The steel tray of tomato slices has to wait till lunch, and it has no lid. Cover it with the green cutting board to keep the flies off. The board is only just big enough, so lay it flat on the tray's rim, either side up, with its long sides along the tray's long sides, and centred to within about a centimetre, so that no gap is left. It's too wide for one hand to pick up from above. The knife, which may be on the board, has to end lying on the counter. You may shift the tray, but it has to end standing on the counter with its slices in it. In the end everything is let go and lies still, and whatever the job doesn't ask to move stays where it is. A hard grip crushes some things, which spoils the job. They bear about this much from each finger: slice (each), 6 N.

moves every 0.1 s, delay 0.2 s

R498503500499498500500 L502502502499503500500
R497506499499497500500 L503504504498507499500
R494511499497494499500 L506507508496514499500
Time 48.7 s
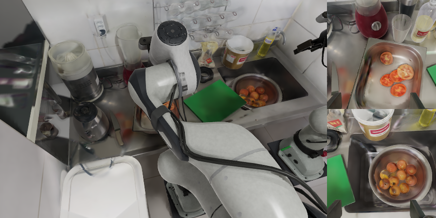C556 R665647430487589544597502525087e688599282 L491644383485588546597503524088e547600241

R491515499496491499500 L509510512494519498500
R487521499494488498500 L512512516492524498500
R485524499493486498500 L512511518491526497500
R484527499492485498500 L512510520490527498500
R484528500492484497500 L510509519489527499500
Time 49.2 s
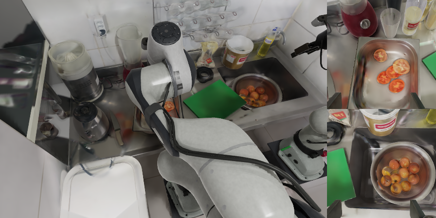C556 R662653429485591539594501534087e690597284 L494649386494590543600504504088e540596244

R484528500493484497500 L509508519489527500500
R485528500493484496500 L508508519489527501500
R485528501493484496500 L508509518489526502500
R485528501494484496500 L507509518489526503500
R486528502494484495500 L507509518489527503500
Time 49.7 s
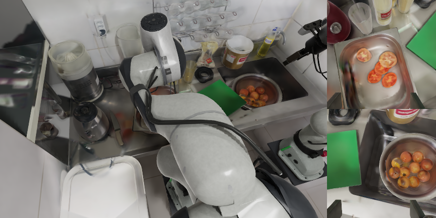C556 R657662427482594528587501550087e693592291 L498653391506594534597503474088e529588252

R486528502494483495500 L506509517490527504500
R487528502495483494500 L505509517490527505500
R487528503495484494500 L504510517491527506500
R488528503495484493500 L503510517491527507500
R488528503495484493500 L503510517491527507500
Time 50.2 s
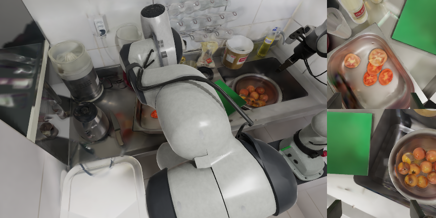C556 R651672426482597518575502566087e695585301 L503658397512597521583502445088e521580264

R489526504496484493500 L502509516491525507500
R491522505496486494500 L501507515492523507500
R493518506497488494500 L500505513493519506500
R495513507498490495500 L499504512495517506500
R496510508499491496500 L498503510495515505500
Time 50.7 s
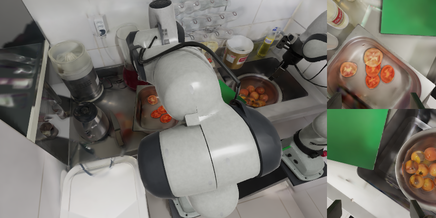C556 R645683424486599508561502579087e694579312 L507663402510599509561501421088e518575277

R497508508499493496500 L498502508496514505500
R498507507499493496500 L497502507496514505500
R498506507499494496500 L497501507496513505500
R497507507499493496500 L498501507496513505500
R498505507500495497500 L497500506497510504500
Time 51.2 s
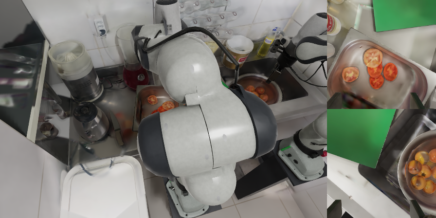C556 R643687424489599505555502584087e693577317 L508666405506600505547501412088e518574283

R499503507500496497500 L496499505497507503500
R501500507500497498500 L494498503498504502500
R502499507501498498500 L493497502498503502500
R502498507 L494496501498503502500
R502498507 L494496501498502502500
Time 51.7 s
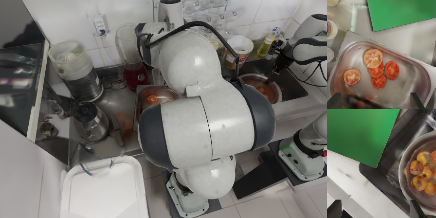C556 R642689424490599504552502585087e692576320 L509667407505600503542501409088e518573286

R501499506 L496497501
R500499505 L497498502
R500500503
hold
hold
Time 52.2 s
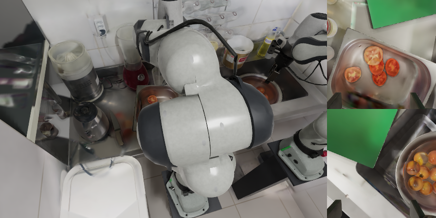C556 R643688426492600505551500586087e691576321 L507666407503600501540500408088e517573287

hold
hold
hold
R498504499500499500500 L506506502500503500500
R497508498500498500500 L511512505500507501500
R495515498499496499500 L519523510500511502500
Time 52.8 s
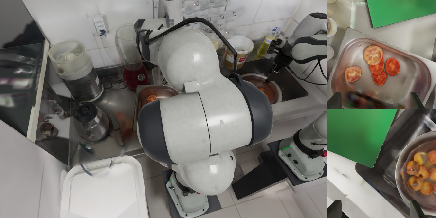C556 R643689426492600505551500586087e691575322 L507666407503600501540500408088e517573289

R493522497499495499500 L526532516500514503500
R494523497499495498500 L525533516500514503500
R493527496499495498500 L526536517500515504500
R492529496499494498500 L526537517500516504500
R492529495499494498500 L526535517501515504500
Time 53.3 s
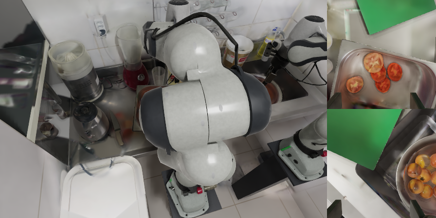C556 R640694426493600504546500589087e689574327 L515674411501600499524499403088e519572295

R492532495499493498500 L527537517501516504500
R491533495499493498500 L528538517501516504500
R492532495499493498500 L527536515501516504500
R492533494498493498500 L527537516501516503500
R491533494498493498500 L527538516502516503500
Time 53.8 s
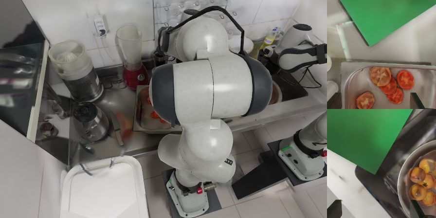C556 R637704426495600503538500592087e684572336 L525686418495600499503499400088e523572307

R491532495499494498500 L525536516502515503500
R491532495499494498500 L522539515502513503500
R491533495499494498500 L520543513501512503500
R492530495499495498500 L516541512501510502500
R493531496499496499500 L511544509501507501500
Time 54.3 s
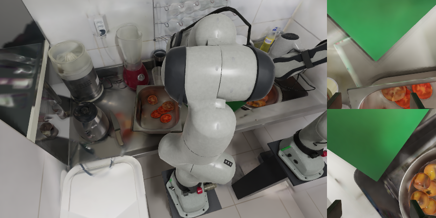C556 R633715425498600501530499596087e677571346 L534700423491600501484499401088e528573319

R493532497499496499500 L508547508501505501500
R494528497499497499500 L505541506502503500500
R494530497 L504544504
R493531497499499500500 L503546502
R493527498 L502540499
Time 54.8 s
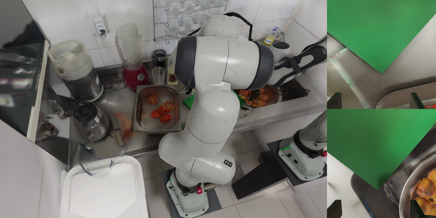C556 R632725424500600501524499597087e670572355 L537714426488599501477499403088e533576329

R494525497 L502539498
R494521497 L502535497501498497500
R495517498499501501500 L502531497501497497500
R495513497 L502527497501497497500
R495510497 L502521498501496496500
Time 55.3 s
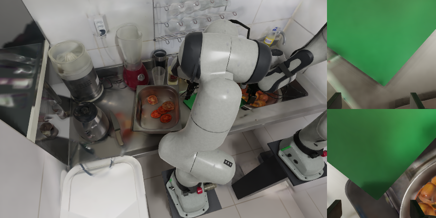C556 R631734424501600501522499598087e663575363 L537728427487599502474498403088e537581339

R495508497499502502500 L503517499501496496500
R495507497499502502500 L503514499501496496500
R496506497499502502500 L503513500501496496500
R496506496499502502500 L503512500502497496500
R497506496499503502500 L503513501502497496500
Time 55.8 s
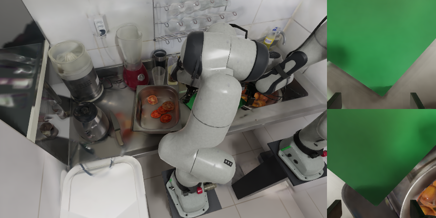C556 R631737424502600501521499598087e660577367 L537735426487599501474498403088e539584344

R497506496499503502500 L503513500501497496500
R497505497499503502500 L503510500501496497500
R497503497499502502500 L503507500501497497500
R498502498 L503504501501497496500
R498501497499503502500 L503503500502496496500
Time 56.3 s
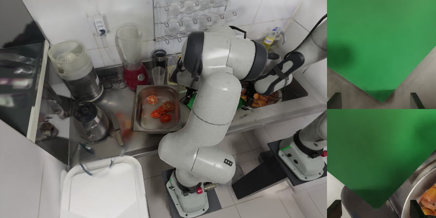C556 R631739424502600501521499598087e658577368 L537738426487599501474498403088e540586346

R498501497499503502500 L503502500502496496500
R499500498 L503502499501497496500
L502503498501497497500
L501502497
L500501497
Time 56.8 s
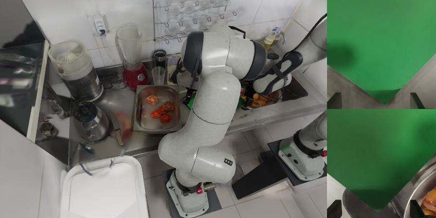C556 R630739424500600500522500597087e658577368 L538739427489599502477499403088e539586347

L500500496
L501499497
L501499498
L501498499
L500498499
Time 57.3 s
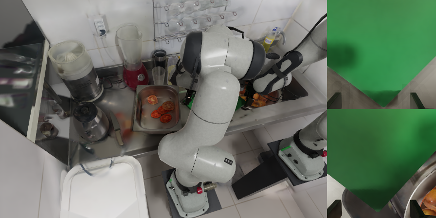C556 R630739424500600500523500597087e658577369 L538740426490599502478500403088e539586347

L500498499
L500498499
L500498499
L500498499
L500498499
L500498499
L500498499
L500498499
L500498500
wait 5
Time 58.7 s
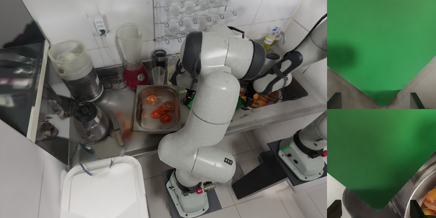C556 R630739423500600500523500597087e658578369 L538739426490599503478500403088e539586347

R500505499 L500505499499501499500
R500510499 L500509499499501497500
R499515499 L500513499498500495500
R498518499 L500516500498500495500
R498517500 L499516501499500496500
R497515501 L501517502499500496500
R495512504 L504518503499500496500
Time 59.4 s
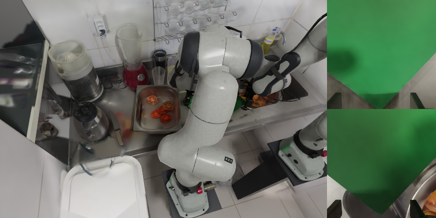C556 R630742423499600500523500597087e657578370 L538740425494600501477500403088e537586347

R494509505 L505517503499500497500
R492508507 L505516503500500497500
R491509508 L506516504500499497500
R492508507 L505514504
R493508507 L503513504
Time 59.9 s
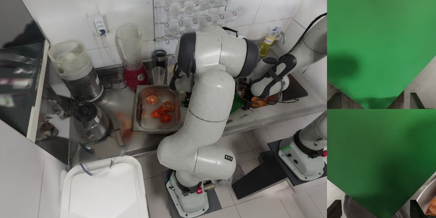C556 R629744422500600500522500598087e655580372 L539743424498600500477500403088e536587349

R495507506 L502511504
R496506506 L502511504
R496505506 L502511504
R496505506 L502511504
R497505505 L501510504
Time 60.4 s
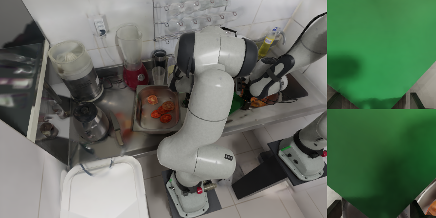C556 R628745422500600500522500598087e654581373 L539743424499600500477500403088e535588350

R498504503 L501509503
R500503501 L501506504
L501502504
L501499503
L499497502
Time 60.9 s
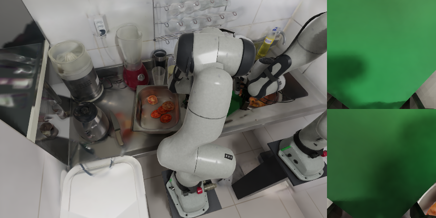C556 R627746424500600500522500597087e652582375 L540747424500600500477500403088e535589352

L499497500
L499497500
L499497499
L499497499
L499498499
L499498499
L499498499
L499498499
L499498499
L499498499
L499498499
L499498499
L499498499
L499498499
L500498499
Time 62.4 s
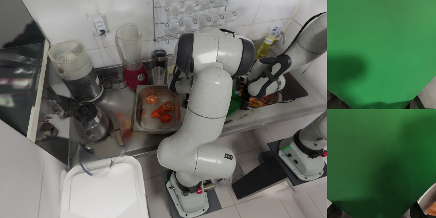C556 R627747424500600500523500597087e652582375 L540746425500600500477500403088e535590352

R497499500 L504499498
R493498500 L508500497
R489498502501499500500 L512500496499501499500
R485498503502499501500 L516501496
R481499505502498501500 L521500497
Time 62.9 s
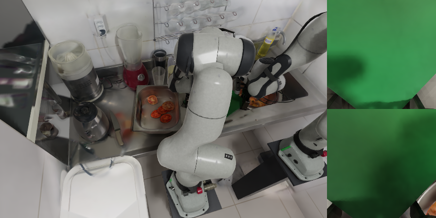C556 R627746424500600500523500597087e652582375 L540746425500600500477500403088e535589352

R477499506503498502500 L524500498500501498500
R474499508503498502500 L529501499
R470499508504498502500 L534501499501501497500
R467499509504498503500 L537501499501502497500
R463499510505497503500 L541501499501502497500
R463499510505497503500 L541501499501502497500
R463499510505497503500 L541501499501502497500
R463498510505497503500 L541500499501502497500
R463496510505497503500 L541500499501502497500
R463494510505497503500 L541500499501502497500
R463493510505497503500 L541499499501502497500
R462482512505498504500 L541489501502502497500
R461472514506498504500 L541480504502502497500
R461461514506498504500 L541469504502502497500
R462450514506498504500 L541458504502502497500
R461446513507498505500 L540455503503502497500
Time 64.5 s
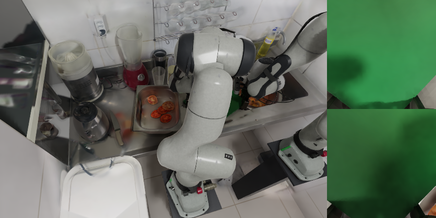C556 R626746423500600500523500597087e653581374 L541745425500600499477499403088e535588350

R461446512507498505500 L540457502503502497500
R461455510507498505500 L540468500503502497500
R461465507506498504500 L540478498503502497500
R461474506506498504500 L540487497502502498500
R461478506506498504500 L540491498502502498500
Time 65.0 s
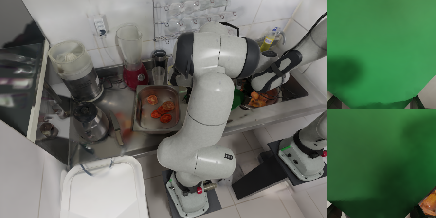C556 R626736425499600500523500597087e658577367 L541734426501600500477500403088e534584345

R461480507506498504500 L540491499502502498500
R461480508506498504500 L540491499502502498500
R461480508506498504500 L540491500502502498500
R461480508506498504500 L540491500502502498500
R461473508506498504500 L539484499502502498500
R460466507506498504500 L538477497502502498500
R459452505506497504500 L536463495503502498500
R457439504507497504500 L534450493503501498500
R457443505507497505500 L534454494503501498500
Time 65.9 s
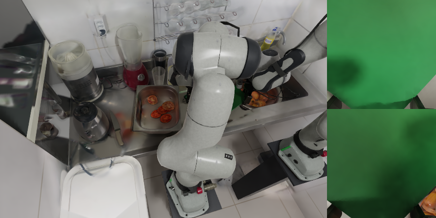C556 R626735424500600499523501597087e660576365 L541733425501600499477499403088e534583343

R452440502507496506500 L529450490504500498500
R448439499507496506500 L524450486504499499500
R450450500507496505500 L526462487504500499500
R442454498507495505500 L518465484504499499500
R436457497507494505500 L512469481504498499500
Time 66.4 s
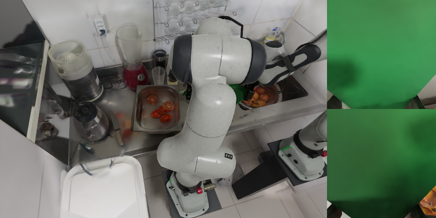C556 R623722423499600499521501598087e668573355 L538720423502600499479499402088e531578332

R428463495506493505500 L504475477504496499500
R433468498506494505500 L509480483503497499500
R429471498506493505500 L505482483503497499500
R426474498505493505500 L502485483503497500500
R433476500505494505500 L509487489504498500500
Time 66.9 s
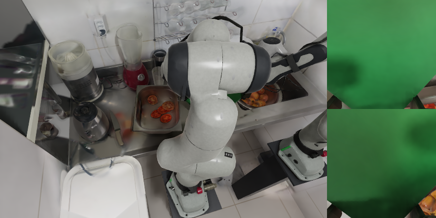C556 R615715419499600500516500599087e670572350 L530714414502600500485500401088e528574321

R429479499504493505500 L504487488504497500500
R424482499504492506500 L500488486504496500500
R430483500504493506500 L506488492504498500500
R425485499503492506500 L500488490505497500500
R421486497503491506500 L497488489505496501500
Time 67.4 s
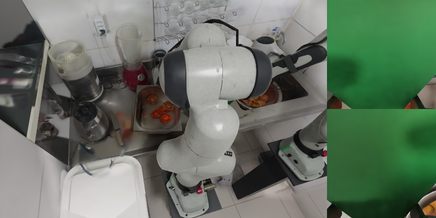C556 R606713417499600501510499599087e668572350 L522714407503600499491499400088e526572315

R427486498503493506500 L502488494505498501500
R422486497502492506500 L498488492505497501500
R419487496502491506500 L495488490505496501500
R426486497502492506500 L501489495506497501500
R422487495501491506500 L497489493506496501500
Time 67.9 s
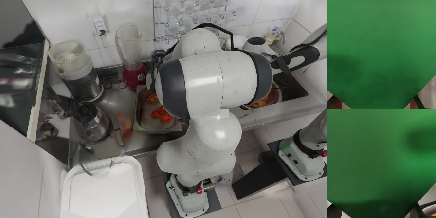C556 R595713416499600501503499600087e663573353 L512714399503600498499498400088e524572309

R418487494501490506500 L494489491506495501500
R426487495501492506500 L501488497506497501500
R421487495501491507500 L497488495506496501500
R418488494501490507500 L494488494506494501500
R425487494501491507500 L500488498506496501500
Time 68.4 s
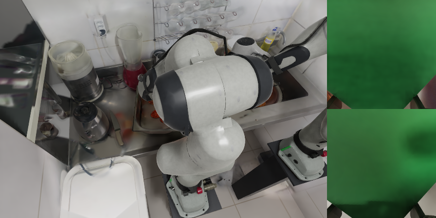C556 R585713415499600501495499600087e658574356 L503714391503600498507498400088e523571303

R420488493501490506500 L496488496506495501500
R430488493501492506500 L504488502506497502500
R425488492501491506500 L499488499506495502500
R419488491500489506500 L495488496506494502500
R426488491501490506500 L500488500506495502500
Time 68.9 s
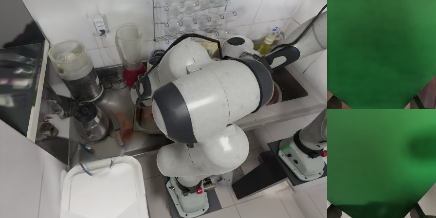C556 R574713415499600500487499599087e652576359 L495714385503600498515498401088e523571299

R421489491500489506500 L497488498507494502500
R419490490500488506500 L495488497507493502500
R427489490500490506500 L501488501506495502500
R423490489501489505500 L498488501506493502500
R420491489501487505500 L496488500506492503500
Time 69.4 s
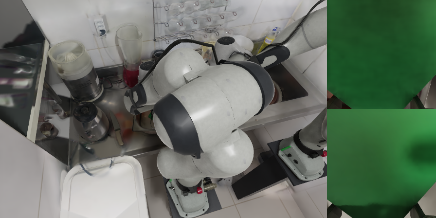C556 R563713415498600499477500597087e647579363 L487714378503600499524498403088e523571295

R428490488501489505500 L501488504506494503500
R424491489500488505500 L499488504506493503500
R422492490500487505500 L498488505506492503500
R430491489500489505500 L502488509506494503500
R427492490500488505500 L501488510506493503500
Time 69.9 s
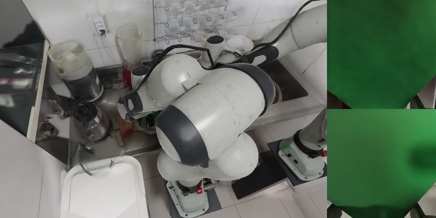C556 R552713417498600499468500595087e640583366 L480715372503600499534498406088e523572293

R426493491500487505500 L500488511506492503500
R422493493499485505500 L499488512506490503500
R430493490499487505500 L502488515506492503500
R429494490499487505500 L501487516506492504500
R429494490499487505500 L501487518506491504500
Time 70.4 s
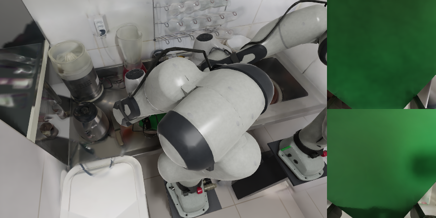C556 R543713420498600499458501591087e635588370 L476715368503600500543498410088e524572292

R426494492499485505500 L500487520506490504500
R424494493498484505500 L498486522506489504500
R425495491498485505500 L498486523507490504500
R432495487498487504500 L499486525507492504500
R436496484498489504500 L500487527506494505500
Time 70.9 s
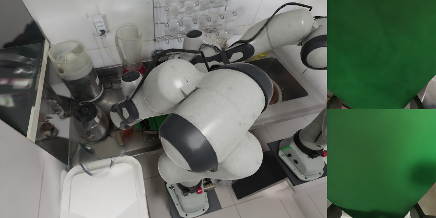C556 R532713426499600498447501585087e628595375 L473715366503600500555498416088e524572292

R441497481498490504500 L500487528506495505500
R444497479497491504500 L501487529506496505500
R447497477497492504500 L501488530506497505500
R450496475497494504500 L501488531506499505500
R453498473497495504500 L501490531506500505500
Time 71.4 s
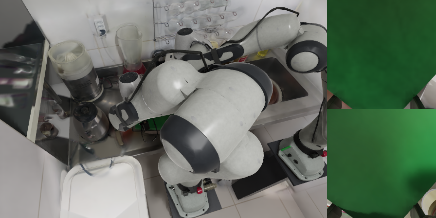C556 R524713431499600498438501579087e622603379 L471715365503600500563498423088e524572291

R455500471497495504500 L501493531506500505500
R456502471497495505500 L501495531506501505500
R457503470497496504500 L502497531505501505500
R459501469497496504500 L503497530505501504500
R460499468498496504500 L503496530505501504500
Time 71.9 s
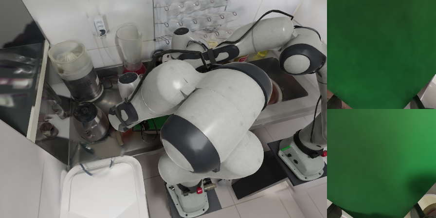C556 R520715433499600498436501577087e620607381 L470715365502600501566499425088e524572292

R462496468498497504500 L504494530505502504500
R462494467498497504500 L504493531505502504500
R463493467498497504500 L504492531506502504500
R463493467498497504500 L504492531506502504500
R463494467498497504500 L504492530505502504500
R463494467498497504500 L504492530505502504500
R463494467498497504500 L504492530505502504500
R462496467498497504500 L502494531505502504500
R460497467498498504500 L500496531505503504500
R458500467498498504500 L498498532505503504500
R457501467498498504500 L496500533505504504500
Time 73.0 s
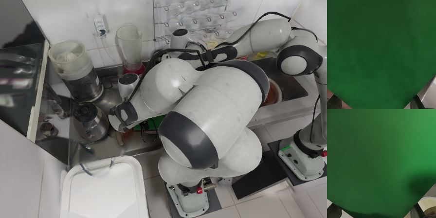C556 R519716433499600498435501576087e619609382 L469716365502600501566499425088e523572293

R458502467497499504500 L495501533505504504500
R459503468497499504500 L496502534505504504500
R461503468498499504500 L498502535505504504500
R463502468498499504500 L500502535505504503500
R464502468498499504500 L502502535505504503500
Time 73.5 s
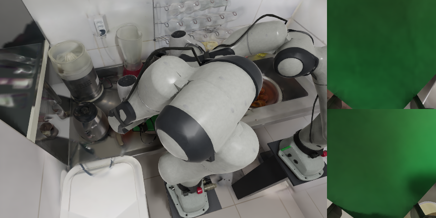C556 R517719433499600497435501576087e617611382 L467718365501600501566500425088e522572296

R464502469498499504500 L503502535506504503500
R464502469498499505500 L503501534506503503500
R464502469498498505500 L503500534506503503500
R464501469498498505500 L504498533505503503500
R465502469498498504500 L505498532505503503500
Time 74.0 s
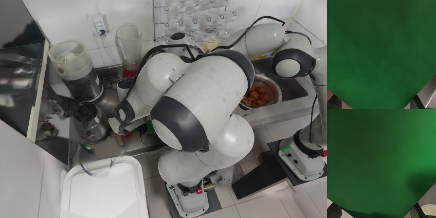C556 R517721433499600497436502577087e617613382 L467722365501600501566500425088e520572300

R465504469498498504500 L506499531504503503500
R466506468498498504500 L506501530504503503500
R466506468498498504500 L506501530504503503500
R466506468498498504500 L506501530504503503500
R466506468498498504500 L506501530504503503500
R466506468498498504500 L506501530504503503500
R466506468498498504500 L506501530504503503500
R466506468498498504500 L506501530504503503500
R466506468498498504500 L506501530504503503500
R466506468498498504500 L506501530504503503500
R474504476499499503500 L505500523503502503500
R483503484501499502500 L503500515502501502500
R492501492502499500500 L501499507500501502500
R501500500504500499500 L498499499499500502500
R504499503504500499500 L496498497
R507499505504500499500 L493498495
R508491505503499499500 L490491492
R510485506503499499500 L487483490
R515472502503499499500 L482467488
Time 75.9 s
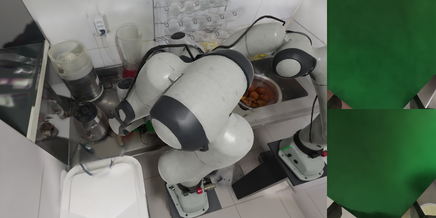C556 R517720433499600497436502577087e617612382 L467722364502600500566499425088e520572300

R521461498503499498500 L479453488
R527452493502498498500 L477441487501501503500
R531446489502498498500 L476435486502501503500
R532446487501498498500 L477435486502501503500
R532449486500498498500 L477437485501501504500
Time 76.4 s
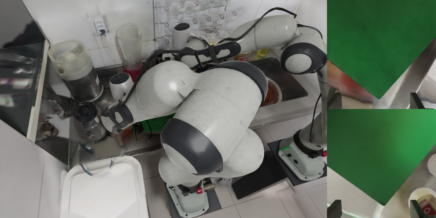C556 R521707435498600499437499578087e622605380 L463711360503600499566497425088e525572290

R527460486500497498500 L479449487500501504500
R522470488499497499500 L481459489500501504500
R514486490 L484475493499501504500
R508497492 L486487495499501504500
R503505493 L488494497498501504500
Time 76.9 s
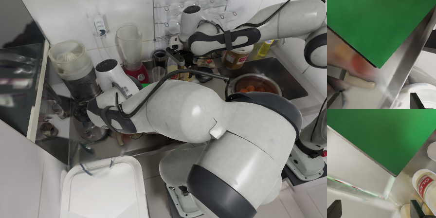C556 R530688433500600501437499578087e630593375 L459691356503600501567499425088e533575275

R501507493 L488497497498501504500
R500506494 L488497497498501504500
R499505494 L488497497498501504500
R498503496 L490497498499501503500
R498502497 L492498499
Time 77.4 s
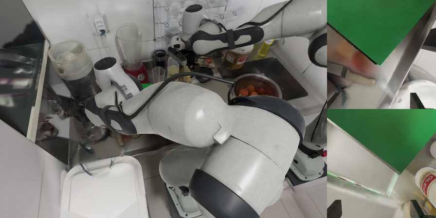C556 R532688432501600501436500577087e632591374 L458689355502600501566499425088e534576274

R498501499 L495499500
L497500500
L499501501
hold
hold
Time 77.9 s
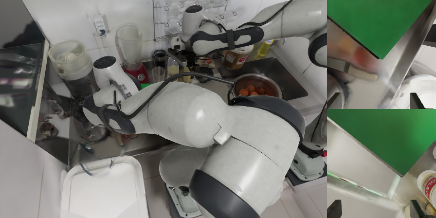C556 R531688431500600500435500576087e632591374 L455688355500600500565500424088e534576274

hold
hold
hold
hold
hold
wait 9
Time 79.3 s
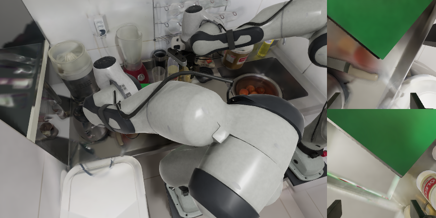C556 R531688431500600500435500576087e632591374 L455689355500600500565500424088e534576274

hold
hold
hold
hold
hold
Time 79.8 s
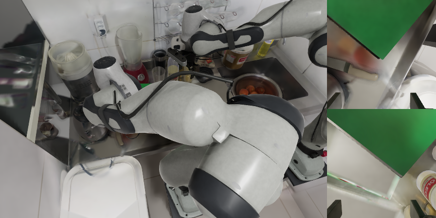C556 R531688431500600500435500576087e632591374 L455689355500600500566500425088e534576274

hold
hold
hold
hold
hold
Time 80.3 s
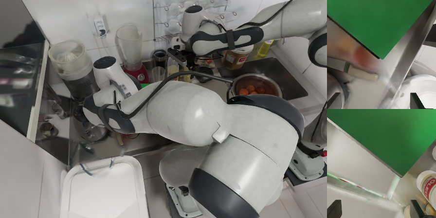C556 R531688431500600500435500576087e632591374 L455689355500600500566500425088e534576274

done
